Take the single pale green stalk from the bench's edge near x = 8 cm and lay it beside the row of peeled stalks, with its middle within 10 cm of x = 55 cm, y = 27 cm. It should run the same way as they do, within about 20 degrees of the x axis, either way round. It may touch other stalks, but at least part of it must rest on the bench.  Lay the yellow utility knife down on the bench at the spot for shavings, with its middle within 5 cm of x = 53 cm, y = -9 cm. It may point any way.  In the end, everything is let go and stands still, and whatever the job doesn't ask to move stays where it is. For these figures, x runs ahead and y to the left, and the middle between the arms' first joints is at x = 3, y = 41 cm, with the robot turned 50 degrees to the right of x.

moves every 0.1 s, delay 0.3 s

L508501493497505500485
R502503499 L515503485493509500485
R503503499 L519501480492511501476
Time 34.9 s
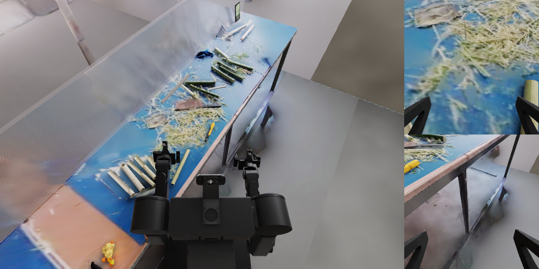C556 R558786410498539592600500502099e570781290 L447781412501559580600500499099e436781301

R502502499 L521502478491513502485
R502502499 L521502479492513502479
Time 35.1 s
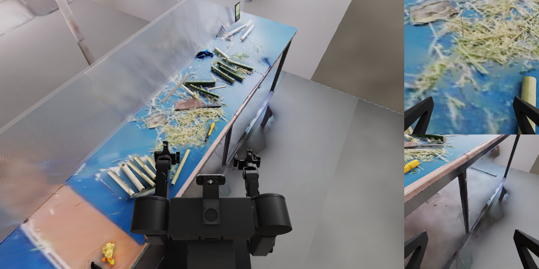C556 R558786410498539592600500502099e570781290 L449782410504562578600499496088e435781300

R501502499 L516501483494510502488
R501502499 L513502485495508502494
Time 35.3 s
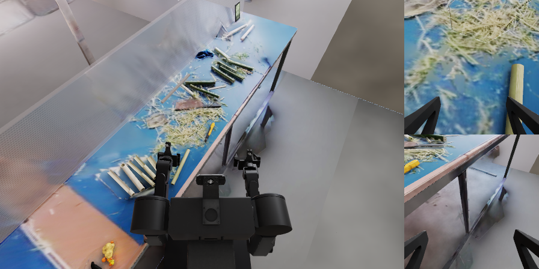C556 R558786410498539592600500502099e570781290 L453782406509568573599499488072e434780300

L508502490497505501500
L506501491498504501500
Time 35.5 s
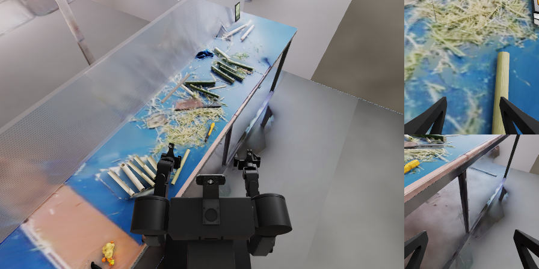C556 R558786410498539592600500502099e570781290 L458783402515572567598500478054e432780300

L507502490497505501500
L508502490497505501500
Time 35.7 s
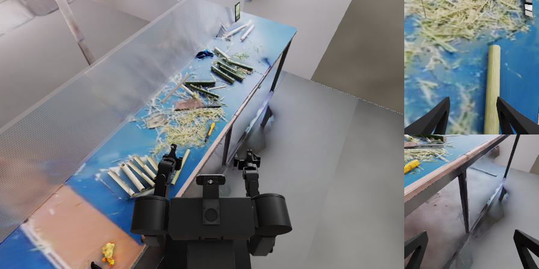C556 R558786410498539592600500502099e570781290 L459783401517574566597500475054e431780300

L506502492497504501500
L506501492497504501500e490497501
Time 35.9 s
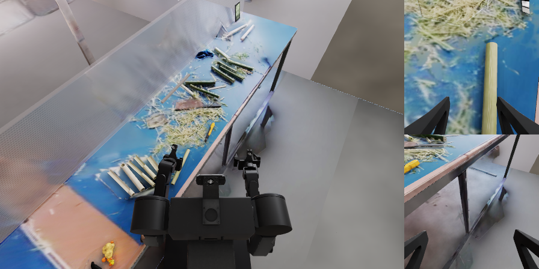C556 R558786410498539592600500502099e570781290 L461783400518575564596501473054e431780300

L506501493498504501500e488496502
L505500493498504501500
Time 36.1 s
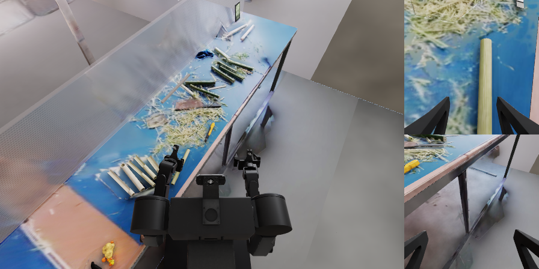C556 R558786410498539592600500502099e570781290 L462784398519577561595500470054e430779300

L505499495
L503498498
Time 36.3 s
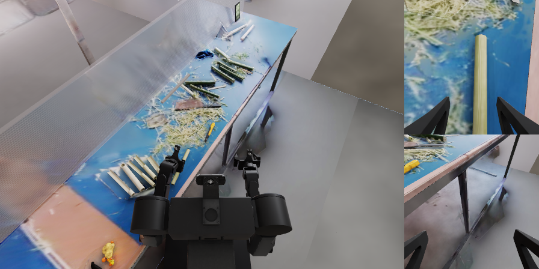C556 R558786410498539592600500502099e570781290 L463784397520578560595500468054e429779300

L502498499
L501498499
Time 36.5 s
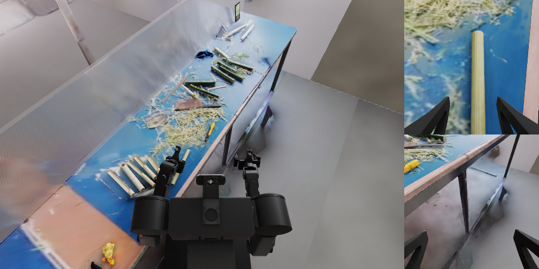C556 R558786410498539592600500502099e570781290 L464784396521579558594500466054e427779300

L501498499
L502498499
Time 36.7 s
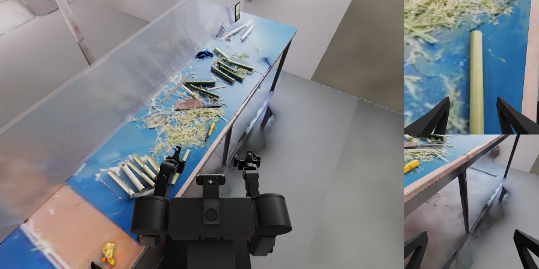C556 R558786410498539592600500502099e570781290 L464784396521579558594500466054e427779300

hold
hold
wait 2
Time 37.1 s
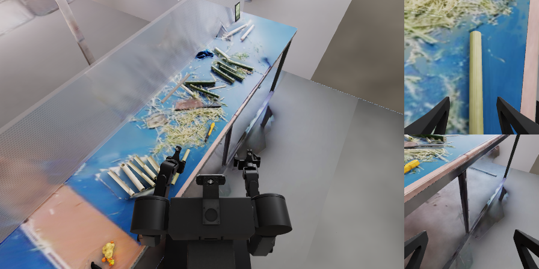C556 R558786410498539592600500502099e570781290 L464784396521579558594500465054e427779300

L500510500498500501500
L501517500497501502500
L500521499496500502500
L499522499495500502500
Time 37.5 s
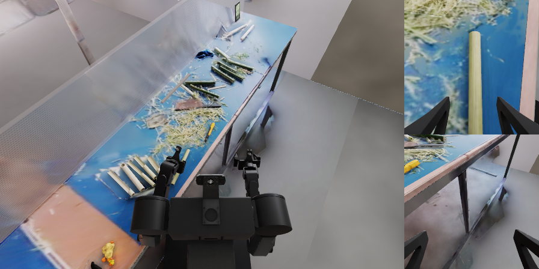C556 R558786410498539592600500502099e570781290 L465784395521579558594500465054e427779300

L498519498496500502500e494498500
L498516498497500502500e493498500
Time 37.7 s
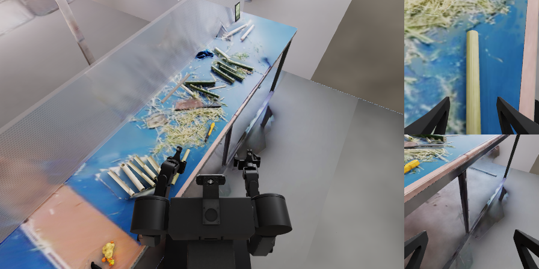C556 R558786410498539592600500502099e570781290 L466786396522580556593500464054e427779301

L497515498498500502500
L497514499
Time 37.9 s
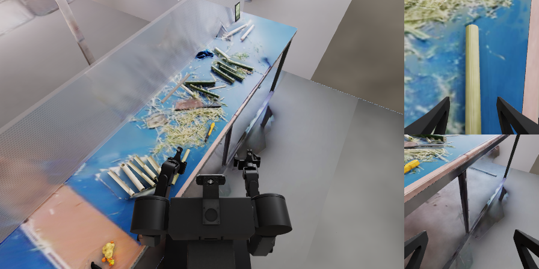C556 R558786410498539592600500502099e570781290 L466789396522581555593499464054e427778301

L498516497497499501500
L498516497497499502500
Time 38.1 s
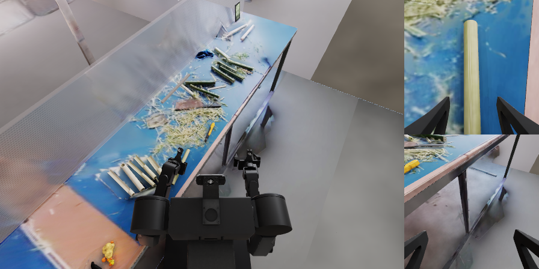C556 R558786410498539592600500502099e570781290 L466790396521581555593500464054e426778301

L498513498498499502500
L499510497e496499499
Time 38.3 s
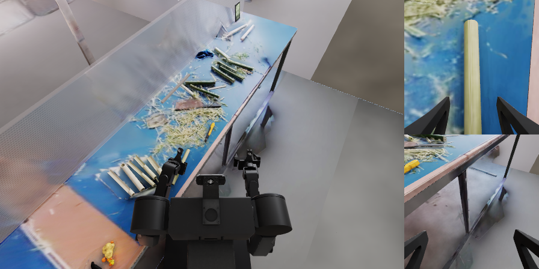C556 R558786410498539592600500502099e570781290 L466791396521581555593500464054e426778301

L499509497e496499499
L498508497
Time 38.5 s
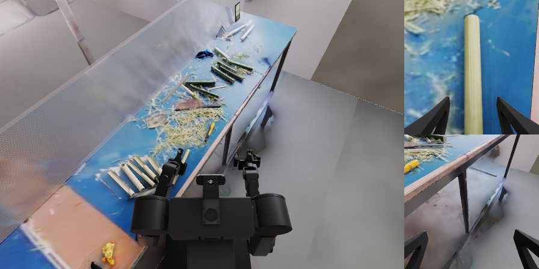C556 R558786410498539592600500502099e570781290 L466793396521582554593500464054e426778301

L497507498
L497507498
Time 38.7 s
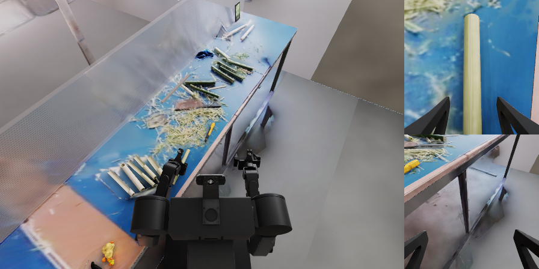C556 R558786410498539592600500502099e570781290 L466793396521582554594500465054e426778301

L497507498
L497505498
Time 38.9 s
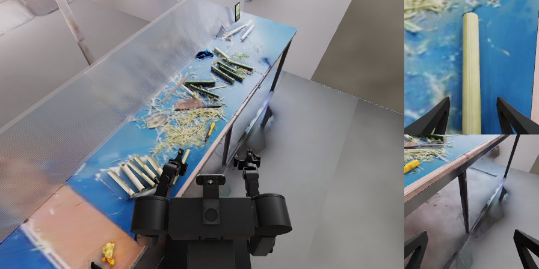C556 R558786410498539592600500502099e570781290 L466793396520582554593500464054e425778301

L498503499
hold
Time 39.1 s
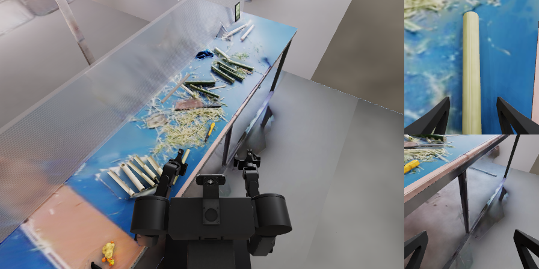C556 R558786410498539592600500502099e570781290 L466794396520582554593500464054e425778301

hold
hold
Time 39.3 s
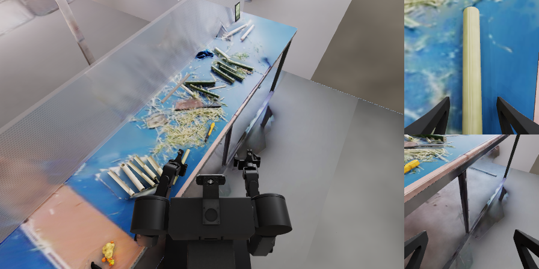C556 R558786410498539592600500502099e570781290 L466795395520582553593500465054e425778300

hold
L500500500500500500460
L500500500499500500460
L500500500499500500460
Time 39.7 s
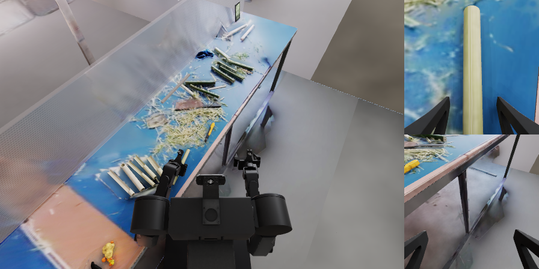C556 R558786410498539592600500502099e570781290 L465795395520582553594500465054e425778300

L500499501500500499480
L500499501500500499481
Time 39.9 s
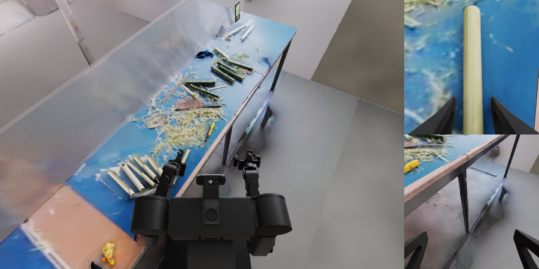C556 R558786410498539592600500502099e570781290 L465795395520583553594500465021e425778300

L499500501500500500481
hold
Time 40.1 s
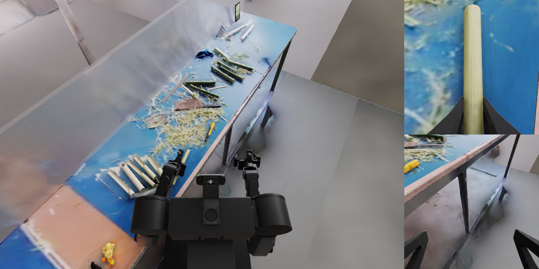C556 R558786410498539592600500502099e570781290 L465795395520583553594500465020e425778300

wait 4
L499488501500496500490
L498476501500491500490
L497468505502486500490
L498463511505483498490
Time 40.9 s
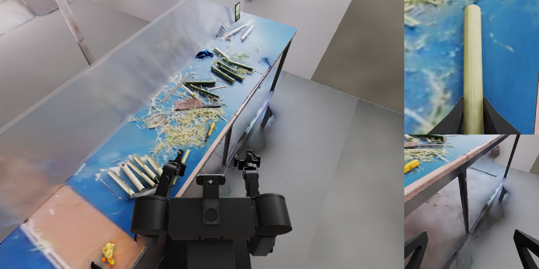C556 R558786410498539592600500502099e570781290 L465795395519583552594500465020e425778300

L492465516506482497490
L486471517505482497490e517503516
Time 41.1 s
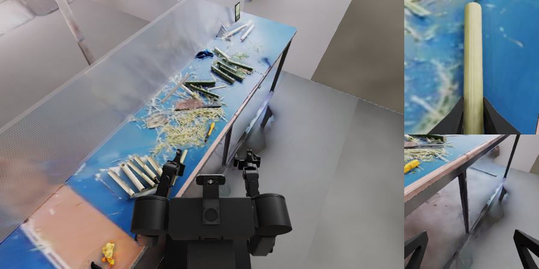C556 R558786410498539592600500502099e570781290 L462794394512586550596502473020e427778301

L481480517504481498490e515502516
L480485517504482499490
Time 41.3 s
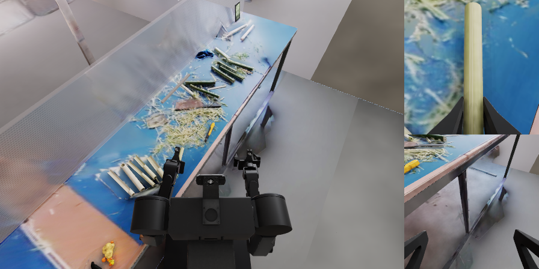C556 R558786410498539592600500502099e570781290 L460788396504585553599502489020e432780303

L482490516502482498490
L480495516501481498490
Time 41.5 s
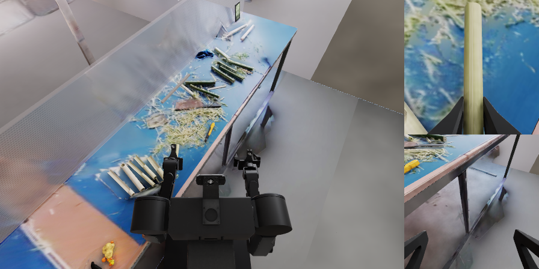C556 R558786410498539592600500502099e570781290 L456785398499584554600502499020e434780305

L480494517502481498490
L480495516502481499490
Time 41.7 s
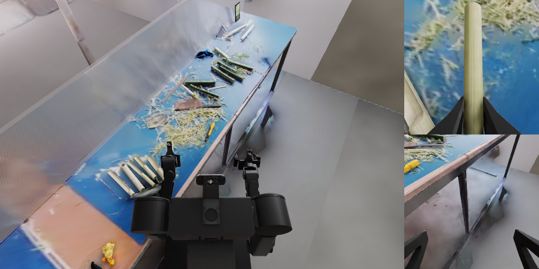C556 R558786410498539592600500502099e570781290 L451784400491583555599502513020e436780307

L481496516502481498490
L481499516501481498490
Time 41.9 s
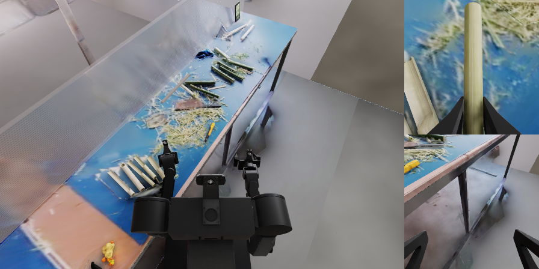C556 R558786410498539592600500502099e570781290 L446783403484583553596502526020e439780310

L482504516501481499490
L484508515501481498490
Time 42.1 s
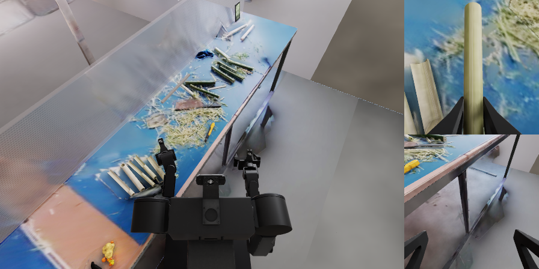C556 R558786410498539592600500502099e570781290 L441783405476583551592502540020e442780313

L495507509500489498490
L500509506500496499490
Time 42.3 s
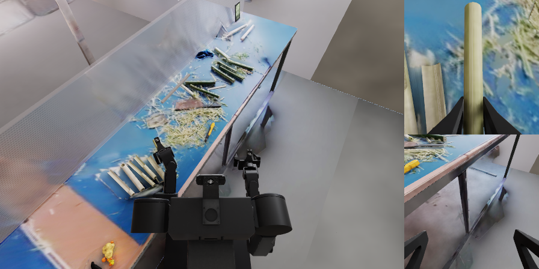C556 R558786410498539592600500502099e570781290 L436784408469582547585502552020e445780317

L499510505502497499490
L499513503501497498490
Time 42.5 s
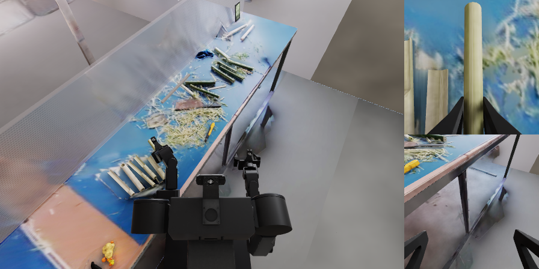C556 R558786410498539592600500502099e570781290 L433786410464583543579502562020e447780320

L502511502500497498490
L503509502500498498490
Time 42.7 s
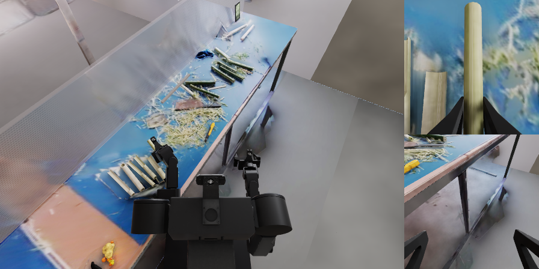C556 R558786410498539592600500502099e570781290 L431788411462582543577502564020e448779320

L504506503
L504505502
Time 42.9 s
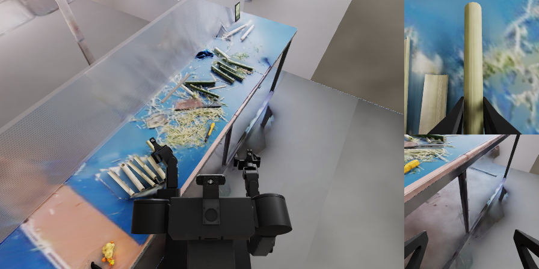C556 R558786410498539592600500502099e570781290 L430791411461582542576502565020e448779320

L504504502
L504505501e497500500
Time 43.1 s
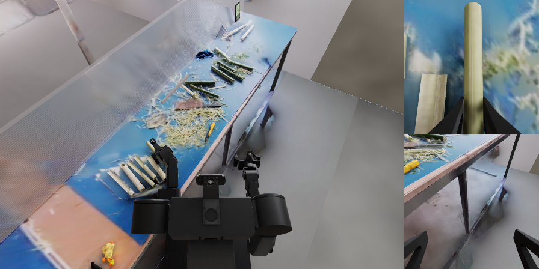C556 R558786410498539592600500502099e570781290 L430793412461582541575503566020e449779320

L505506500e496500500
L504503501
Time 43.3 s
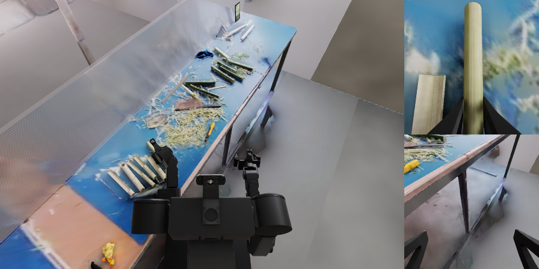C556 R558786410498539592600500502099e570781290 L430794412461582541575503566020e449780320

L503502500
L503502500500500500521
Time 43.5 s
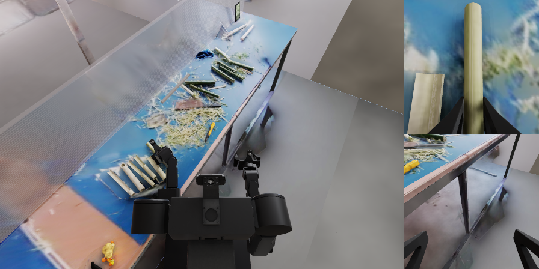C556 R558786410498539592600500502099e570781290 L430795412462583542574500567020e448779320

L503502500500500500521
L504502500500501500519
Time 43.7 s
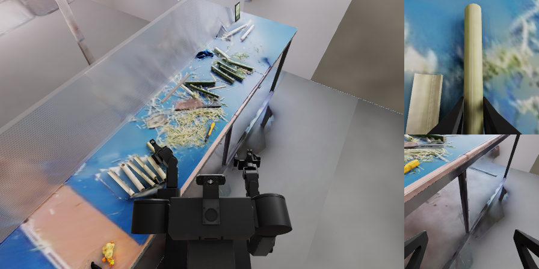C556 R558786410498539592600500502099e570781290 L430795412462582542574500567020e448779320

L504499500
L503499500
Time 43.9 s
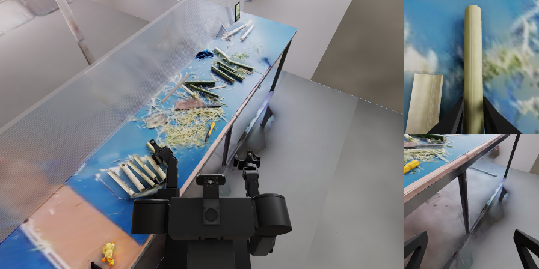C556 R558786410498539592600500502099e570781290 L430795412462583542574500567029e448779320

L503499499
L502500499
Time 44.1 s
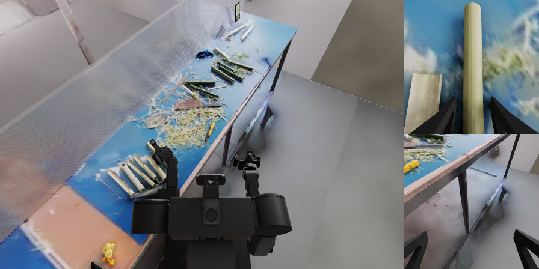C556 R558786410498539592600500502099e570781290 L430796412462582541574501567040e448779320

hold
hold
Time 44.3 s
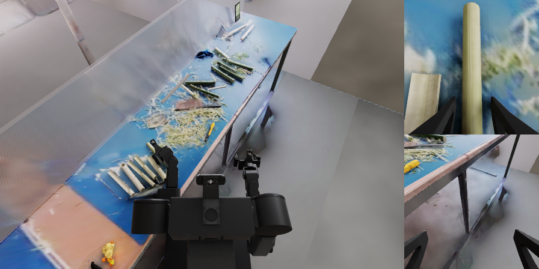C556 R558786410498539592600500502099e570781290 L430796412462583542574501567040e448779320

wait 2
L501484500
L501468501
L511452511503509502500
L520445521505516502500
L524456526507515502506
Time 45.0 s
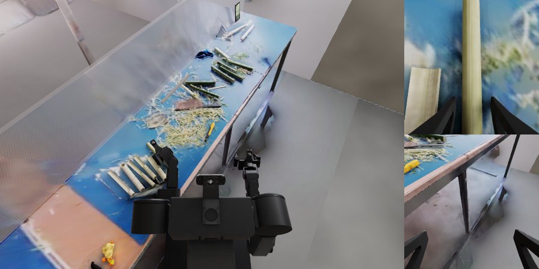C556 R558786410498539592600500502099e570781290 L432795410464584539575501567040e448779320

L527474525506513502506
L531489521502512502500
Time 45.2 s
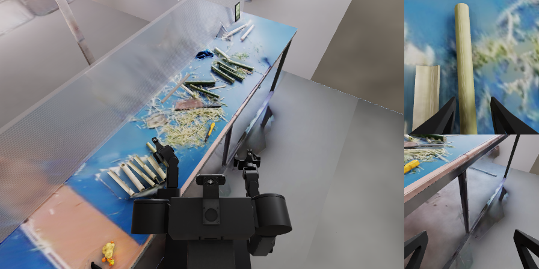C556 R558786410498539592600500502099e570781290 L436788411467585542580502560040e447779322

L532494522502512501500
L535495525502513500500
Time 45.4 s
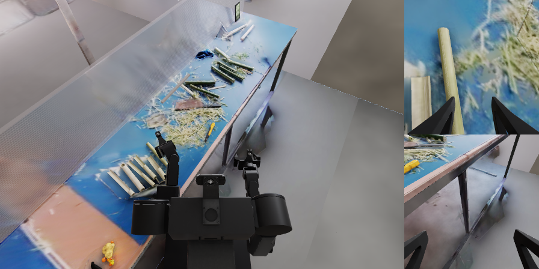C556 R558786410498539592600500502099e570781290 L441780416471582549586500551044e446778325

L536496523501513500500
L523497516501508500500
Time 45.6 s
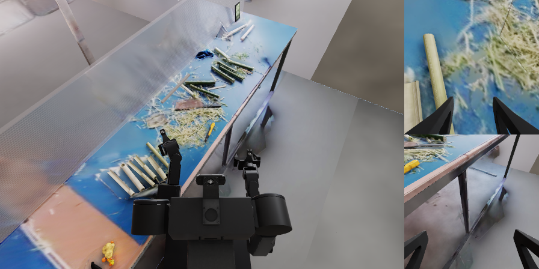C556 R558786410498539592600500502099e570781290 L446779419474581552590501543045e446777327

L522496516501507500506
L528496519501510500506
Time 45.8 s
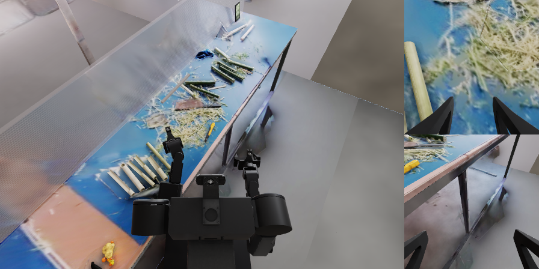C556 R558786410498539592600500502099e570781290 L453779423479581555594501535045e447776329

L537495523501513500500
L524495517501508500500
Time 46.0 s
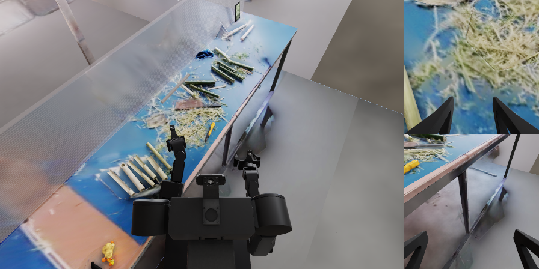C556 R558786410498539592600500502099e570781290 L457779425482580557596501530046e448776331

L522496516501507500500e496492517
L528498519502511500500e495490520
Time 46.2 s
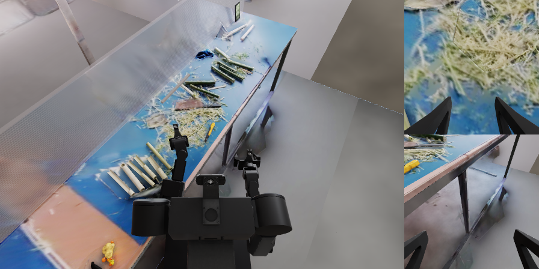C556 R558786410498539592600500502099e570781290 L463779428487580558598501522050e449775333

L530496524502513503500
L512496516501506502500
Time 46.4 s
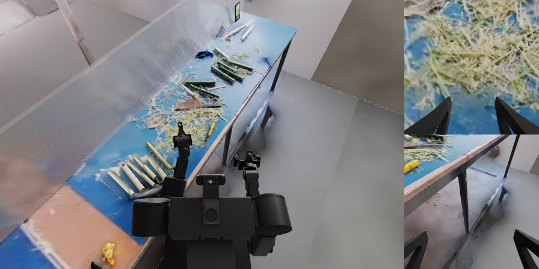C556 R558786410498539592600500502099e570781290 L468779431491580559599499516051e450774336

L515498516501507501505
L526500519501511501505e497488520
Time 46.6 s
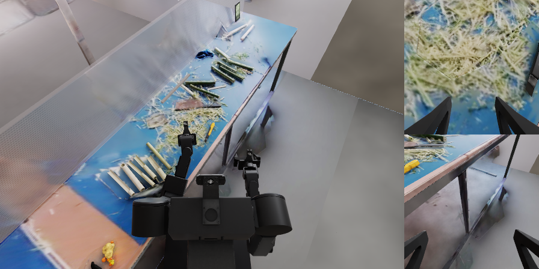C556 R558786410498539592600500502099e570781290 L476779434497579561600499506051e449773338

L531501523501512502500e498484527
L516497518502507503500
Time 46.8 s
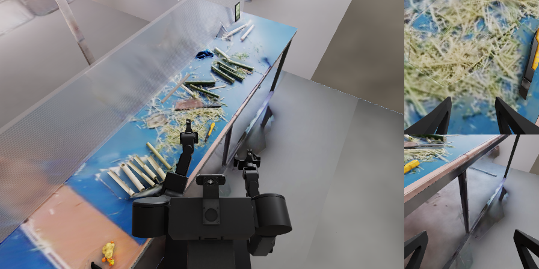C556 R558786410498539592600500502099e570781290 L478779436500579562600499501051e449771341

L512502516501506502500
L521506518501509501500
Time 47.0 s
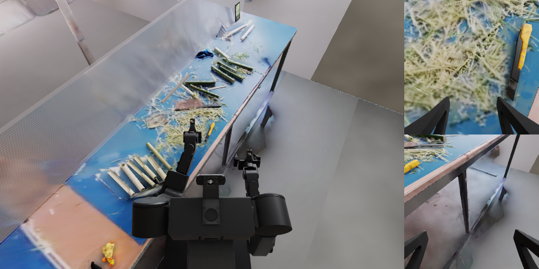C556 R558786410498539592600500502099e570781290 L486780439506578562600498493055e450770343

L525505520500510501500
L518500516500507501500e498484521
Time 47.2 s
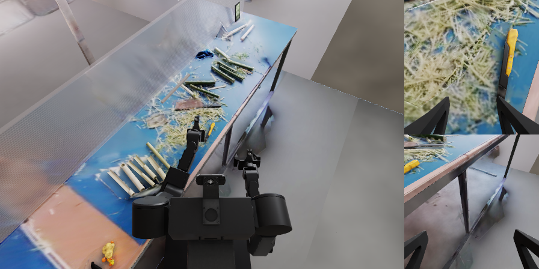C556 R558786410498539592600500502099e570781290 L490780442510577563599499486055e450767347

L518499513501506501500e498485519
L514499513502506502500
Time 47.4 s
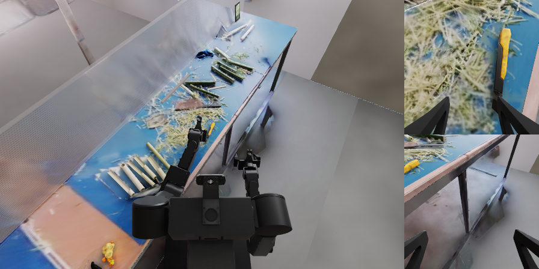C556 R558786410498539592600500502099e570781290 L493782444513577562598500480055e450766349

L506502513500504502500
L505501512500503501500
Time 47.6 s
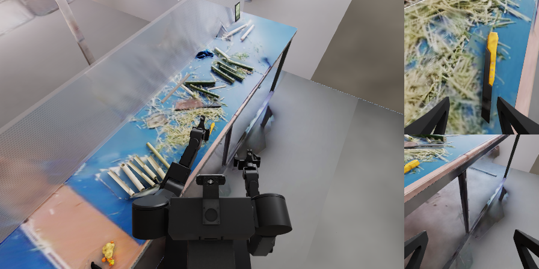C556 R558786410498539592600500502099e570781290 L499782446518577561597498475055e450764352

L506498511501502501500
L506497510501502501500
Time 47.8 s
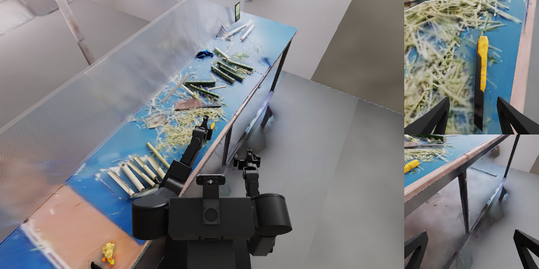C556 R558786410498539592600500502099e570781290 L502783448519577561596499471055e450763354

L508497509e498488514
L509496508500503500500e497487514
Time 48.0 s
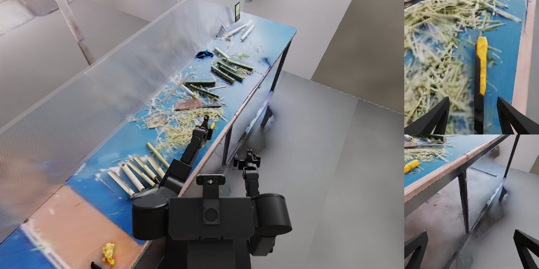C556 R558786410498539592600500502099e570781290 L502785449520577561595500469055e451762355

L505495510502504503500
L497497511
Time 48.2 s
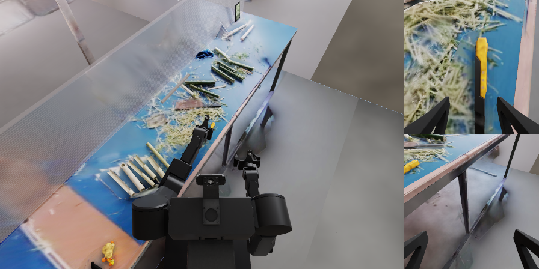C556 R558786410498539592600500502099e570781290 L504785450522577560595499468055e451761356

L496498508
L497496506
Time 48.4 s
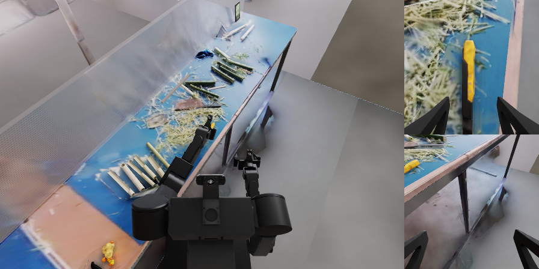C556 R558786410498539592600500502099e570781290 L508785450524577560593499464055e451759358

L497494506
L497493507
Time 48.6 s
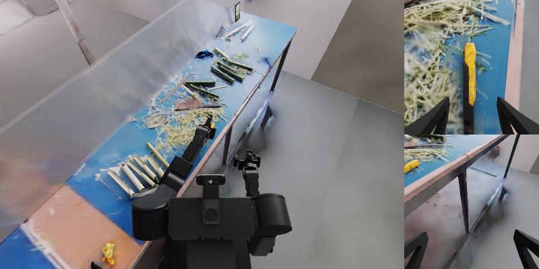C556 R558786410498539592600500502099e570781290 L507785451524577560593499464055e451759359

L497493507
L497494506
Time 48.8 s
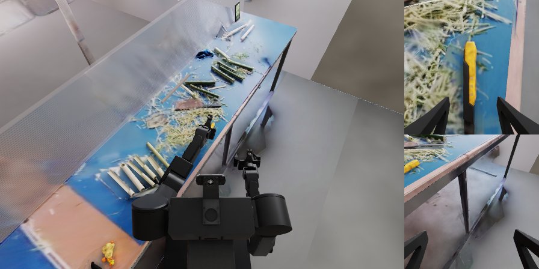C556 R558786410498539592600500502099e570781290 L507786451524577560593499464055e451758359

L498495505
L498499503
L498500501
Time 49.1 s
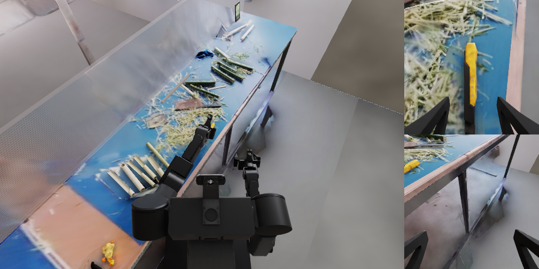C556 R558786410498539592600500502099e570781290 L507785451524577560593500464055e451758359

hold
hold
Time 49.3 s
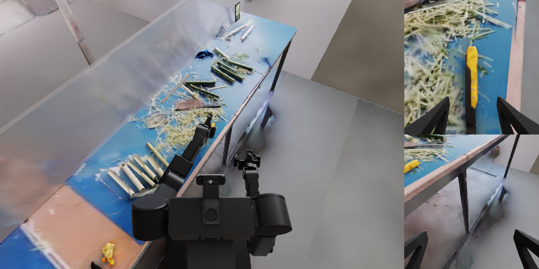C556 R558786410498539592600500502099e570781290 L507784452523576560593500464055e451758360

hold
L499508502
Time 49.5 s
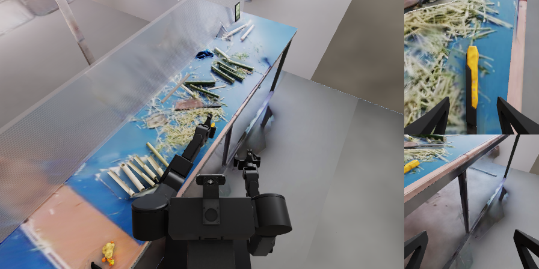C556 R558786410498539592600500502099e570781290 L507784452523576560593500464055e451757360

L499516503
L499522501
L500520499
L502515498
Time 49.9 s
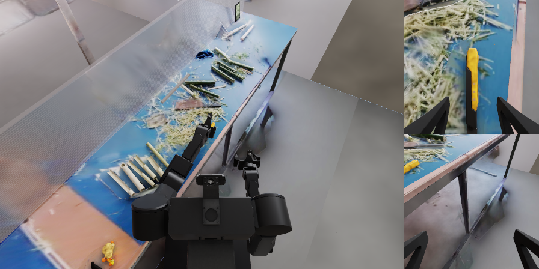C556 R558786410498539592600500502099e570781290 L507785453524575561593500464055e451757360

L503513498e498497503
L504512498e498497503
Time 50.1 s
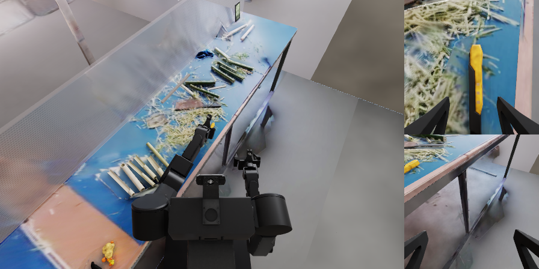C556 R558786410498539592600500502099e570781290 L506789454523576561593501464055e451757360

L500510500
L496509502
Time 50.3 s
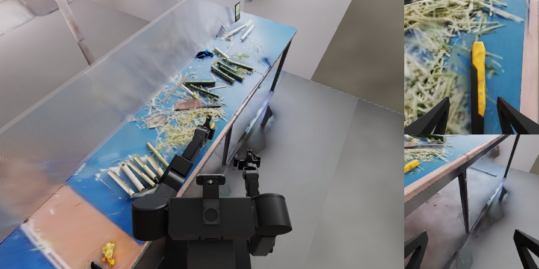C556 R558786410498539592600500502099e570781290 L506791454523576561593500464055e451757360

L498509501
L499508500
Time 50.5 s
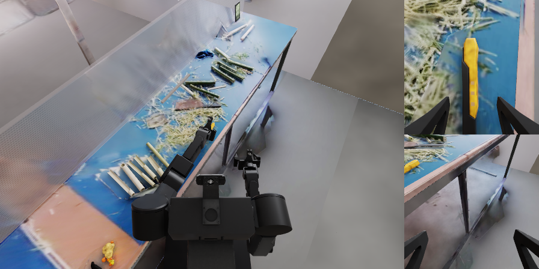C556 R558786410498539592600500502099e570781290 L508793453524576561593500463055e451757361

L500504499
L501501499
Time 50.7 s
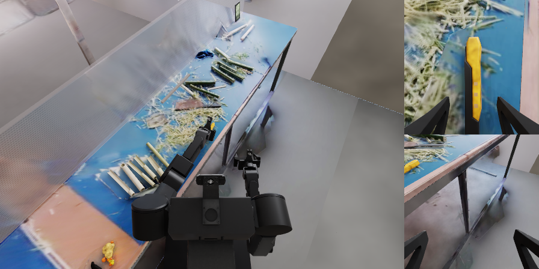C556 R558786410498539592600500502099e570781290 L507794454523576561593501464055e451757361

hold
L502500499
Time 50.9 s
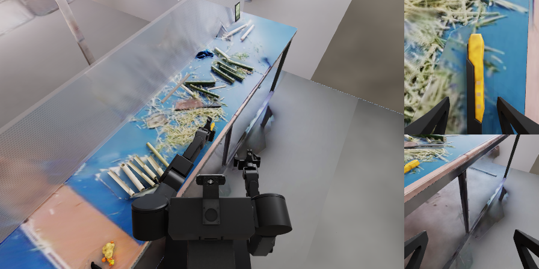C556 R558786410498539592600500502099e570781290 L506796454523576561593501464055e451757361

L502500499
Le498497503
Le498497503
L498499502
L498500501
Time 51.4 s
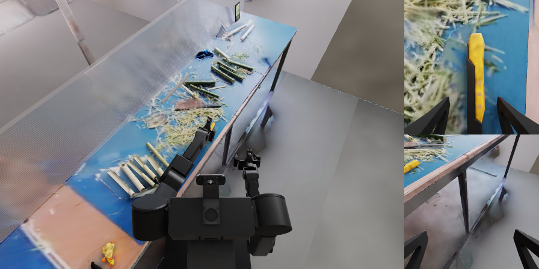C556 R558786410498539592600500502099e570781290 L507796453524577560593499464055e451756361

hold
hold
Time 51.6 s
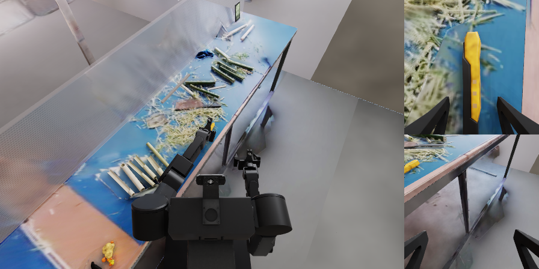C556 R558786410498539592600500502099e570781290 L507796453523577560593500464055e451756361

L499500501500500500460
L499499501500500500460
L500500501500500500460
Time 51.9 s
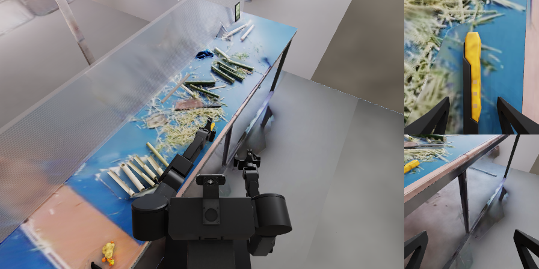C556 R558786410498539592600500502099e570781290 L507796453523576560593500464055e450756361

L501501499500500500480
L501501499499500500482
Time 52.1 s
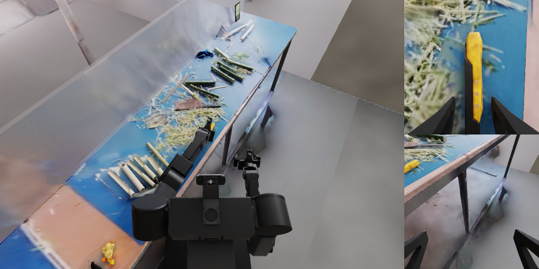C556 R558786410498539592600500502099e570781290 L507796453523576560593500464031e450756361

L501501499499500500482
L501500499500501500482
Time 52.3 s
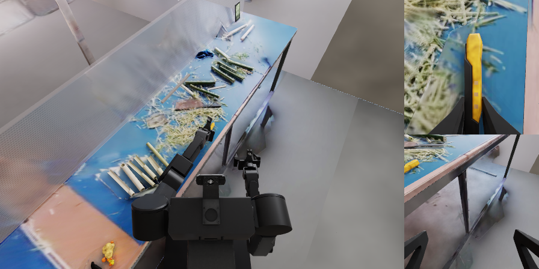C556 R558786410498539592600500502099e570781290 L507795454523576561593500464020e450756361

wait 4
L497485502500499500490
L495470504
L486467515502498499490
L479468525504497498490
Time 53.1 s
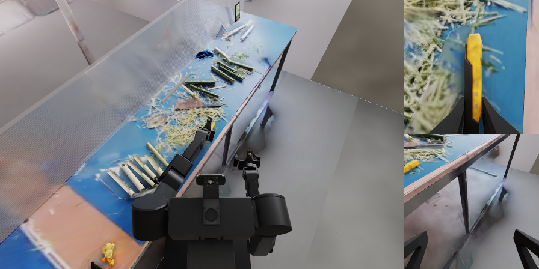C556 R558786410498539592600500502099e570781290 L507795453523577560593501464019e450756362

L472475528502496499490
L479487518500497499490
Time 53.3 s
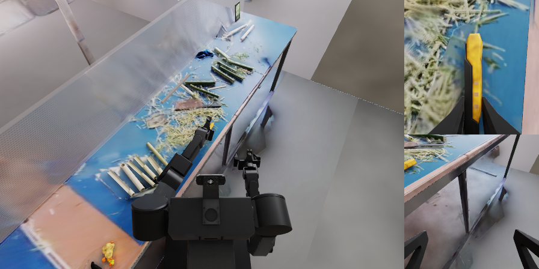C556 R558786410498539592600500502099e570781290 L504791454522578559593501464019e448754363

L477499518500496500490
L476505520499497499490
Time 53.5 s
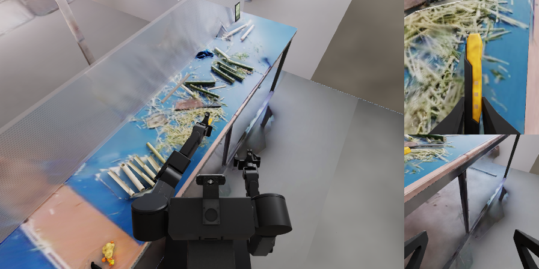C556 R558786410498539592600500502099e570781290 L500785459522576561594501465019e446751365

L468505524499496499490
L471500521500495500490
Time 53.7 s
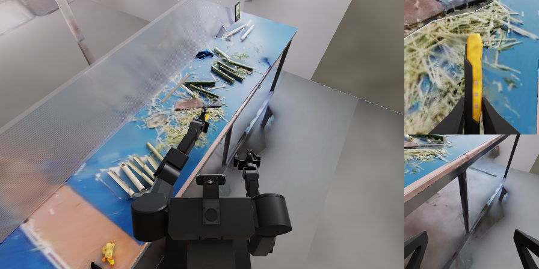C556 R558786410498539592600500502099e570781290 L498784462521576562594502467019e445750367

L480508513499496500490
L491515508
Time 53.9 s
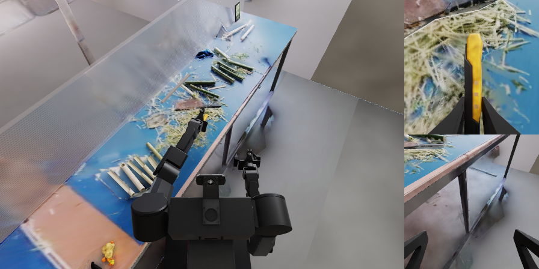C556 R558786410498539592600500502099e570781290 L494785465521576561594501467019e444748368

L492518506
L494513506
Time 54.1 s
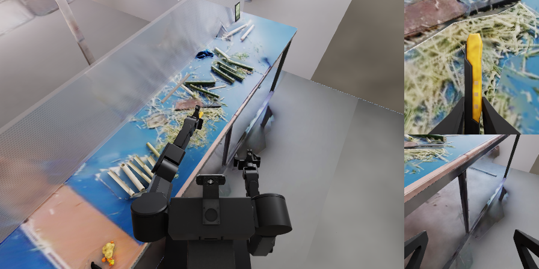C556 R558786410498539592600500502099e570781290 L488786469518576562595502470019e443745370

L497508506
L501504505
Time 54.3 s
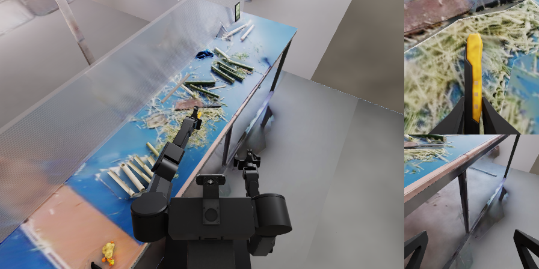C556 R558786410498539592600500502099e570781290 L485789470518577562595502470019e443744371

L504501503
L508502502
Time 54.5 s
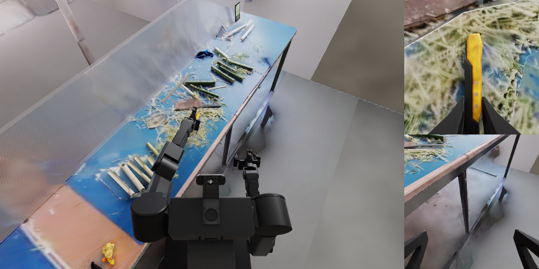C556 R558786410498539592600500502099e570781290 L483792471517577562596502471019e443743371

L509502502
L509503501
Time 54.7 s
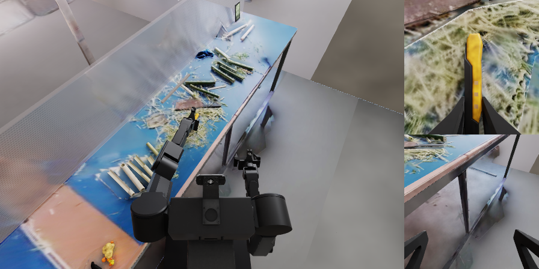C556 R558786410498539592600500502099e570781290 L481794472516577561596503471019e443742372

L508504501
L508502500
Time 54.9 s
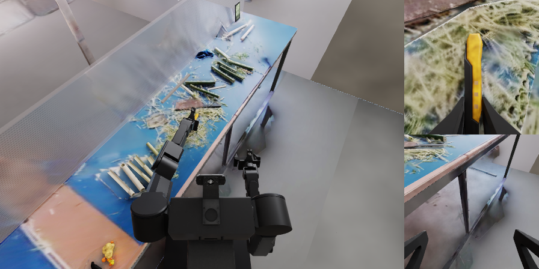C556 R558786410498539592600500502099e570781290 L481795472516577561596503471019e443742372

L508502499
L508502499
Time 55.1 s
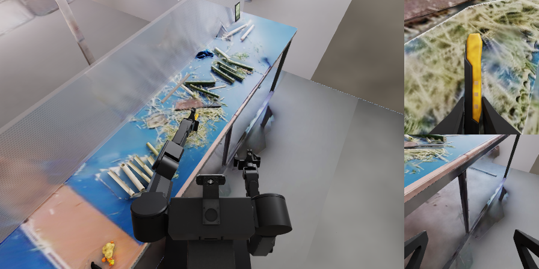C556 R558786410498539592600500502099e570781290 L482795472517577562596502471019e444741373

L508502498
L508502498
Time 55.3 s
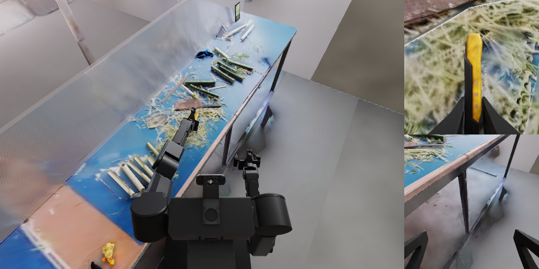C556 R558786410498539592600500502099e570781290 L482795473517577562596502471019e444741373

L508502498
L507502498
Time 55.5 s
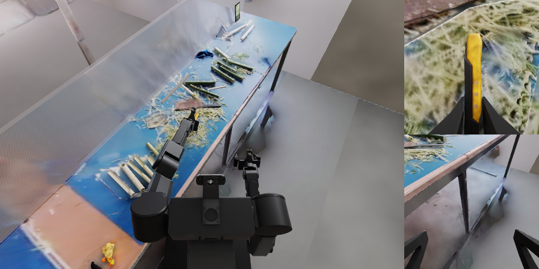C556 R558786410498539592600500502099e570781290 L482795473517577562596502471019e444741373

L503502499
hold
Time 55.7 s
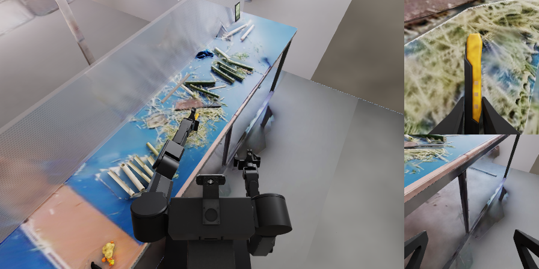C556 R558786410498539592600500502099e570781290 L482795473517576562596502471019e445741373

hold
hold
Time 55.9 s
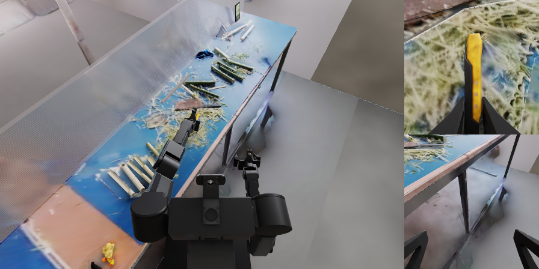C556 R558786410498539592600500502099e570781290 L484796473518576562596501471019e445741373

hold
hold
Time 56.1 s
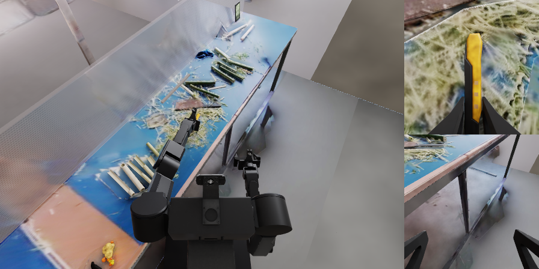C556 R558786410498539592600500502099e570781290 L484796473518576562596501471019e445741373

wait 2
L500501499500499500522
L500500500500499500522
L500500500500500500519
L501499500
L501497500
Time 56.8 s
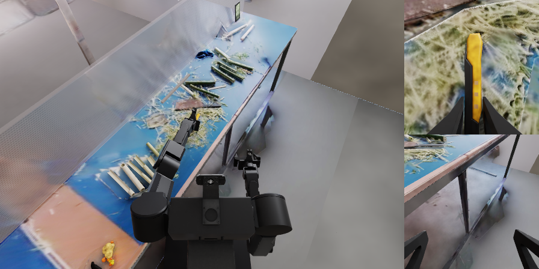C556 R558786410498539592600500502099e570781290 L483796473518577562596501471029e445741373

L501498500
hold
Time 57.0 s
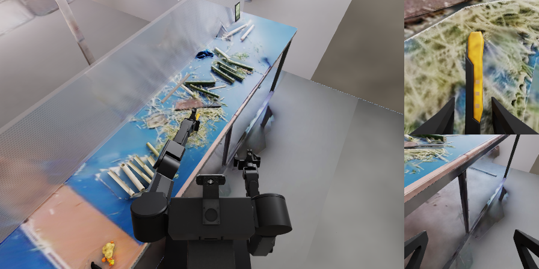C556 R558786410498539592600500502099e570781290 L483796473517577562596501472039e445741373

L501490499
L500480499
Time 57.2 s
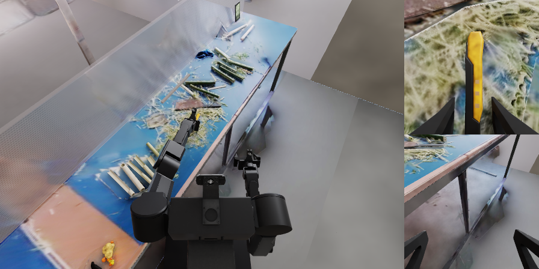C556 R558786410498539592600500502099e570781290 L483796472517577562596501472039e445741373

L499466496
L491459493
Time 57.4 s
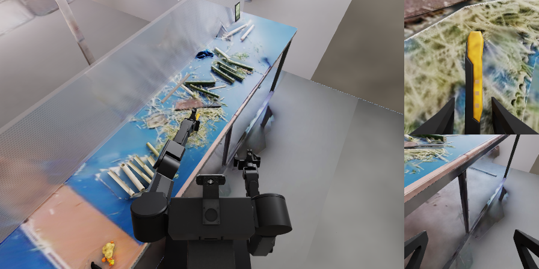C556 R558786410498539592600500502099e570781290 L483796472517577561596501472039e445741373

L488459487504500499500
L490462483503500499500
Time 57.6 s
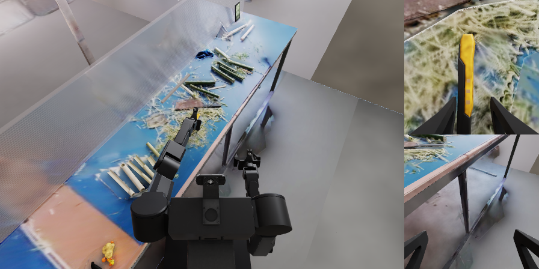C556 R558786410498539592600500502099e570781290 L486790470518579559596500471039e444743372

L495476489503501499500
L498488498504501499500
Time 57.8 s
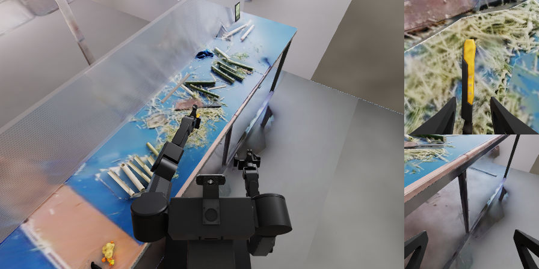C556 R558786410498539592600500502099e570781290 L483783468517578560596501472039e440745369

L496497501
L494502500
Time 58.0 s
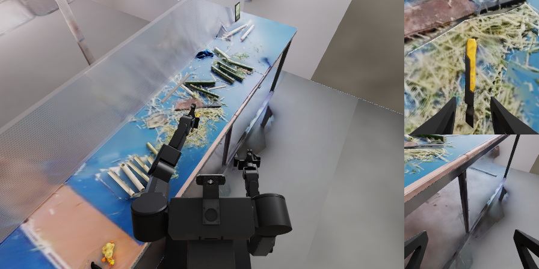C556 R558786410498539592600500502099e570781290 L483779465518578560596500471039e438747368

L494502499
L494502499
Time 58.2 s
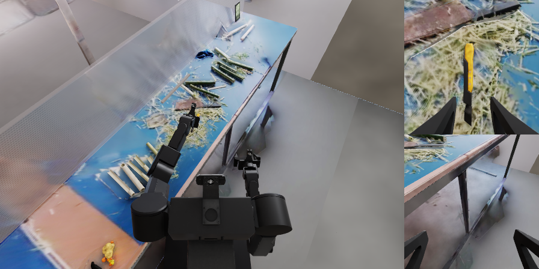C556 R558786410498539592600500502099e570781290 L484777465519576562596500470039e437747367

L495501500
L497500500
hold
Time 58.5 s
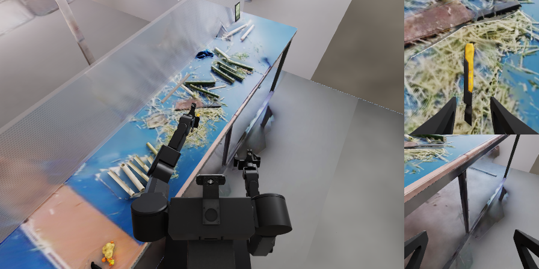C556 R558786410498539592600500502099e570781290 L483777465519576562596500471039e437747367

hold
hold
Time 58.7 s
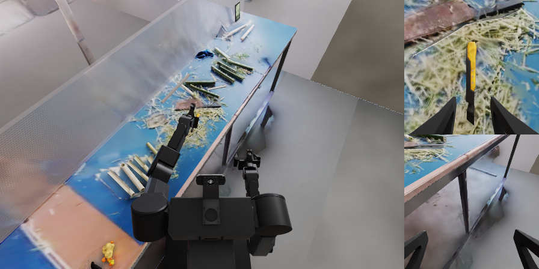C556 R558786410498539592600500502099e570781290 L482777465518576562596501471039e437748367

hold
hold
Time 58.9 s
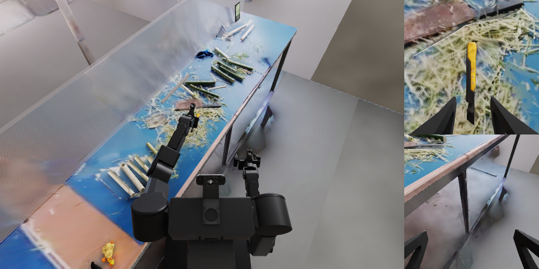C556 R558786410498539592600500502099e570781290 L482777465518576562596501471039e436748367

hold
hold
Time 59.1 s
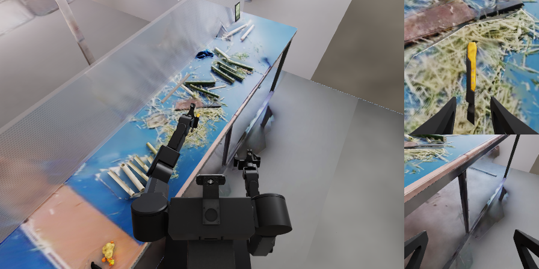C556 R558786410498539592600500502099e570781290 L482777465518576562596501471039e436748367

hold
hold
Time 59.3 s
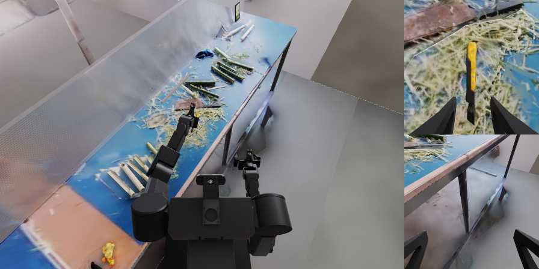C556 R558786410498539592600500502099e570781290 L482777465518576562596501471039e436748367

hold
hold
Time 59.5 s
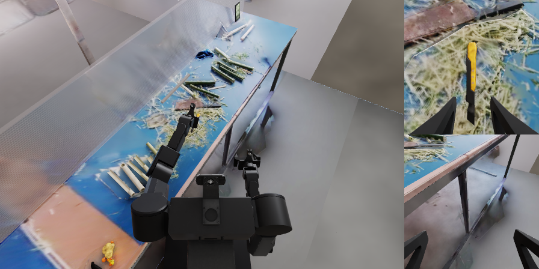C556 R558786410498539592600500502099e570781290 L482777465518576562596501471039e436748367

hold
hold
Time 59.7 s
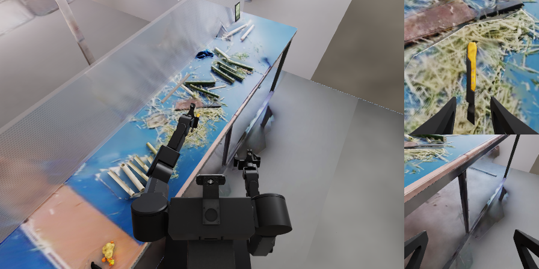C556 R558786410498539592600500502099e570781290 L482777465518576562596501471039e436748367

hold
hold
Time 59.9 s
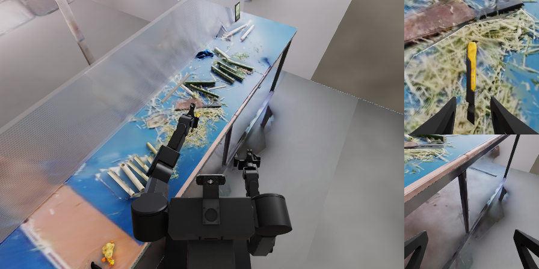C556 R558786410498539592600500502099e570781290 L482777465518576562596501471039e436748367

done
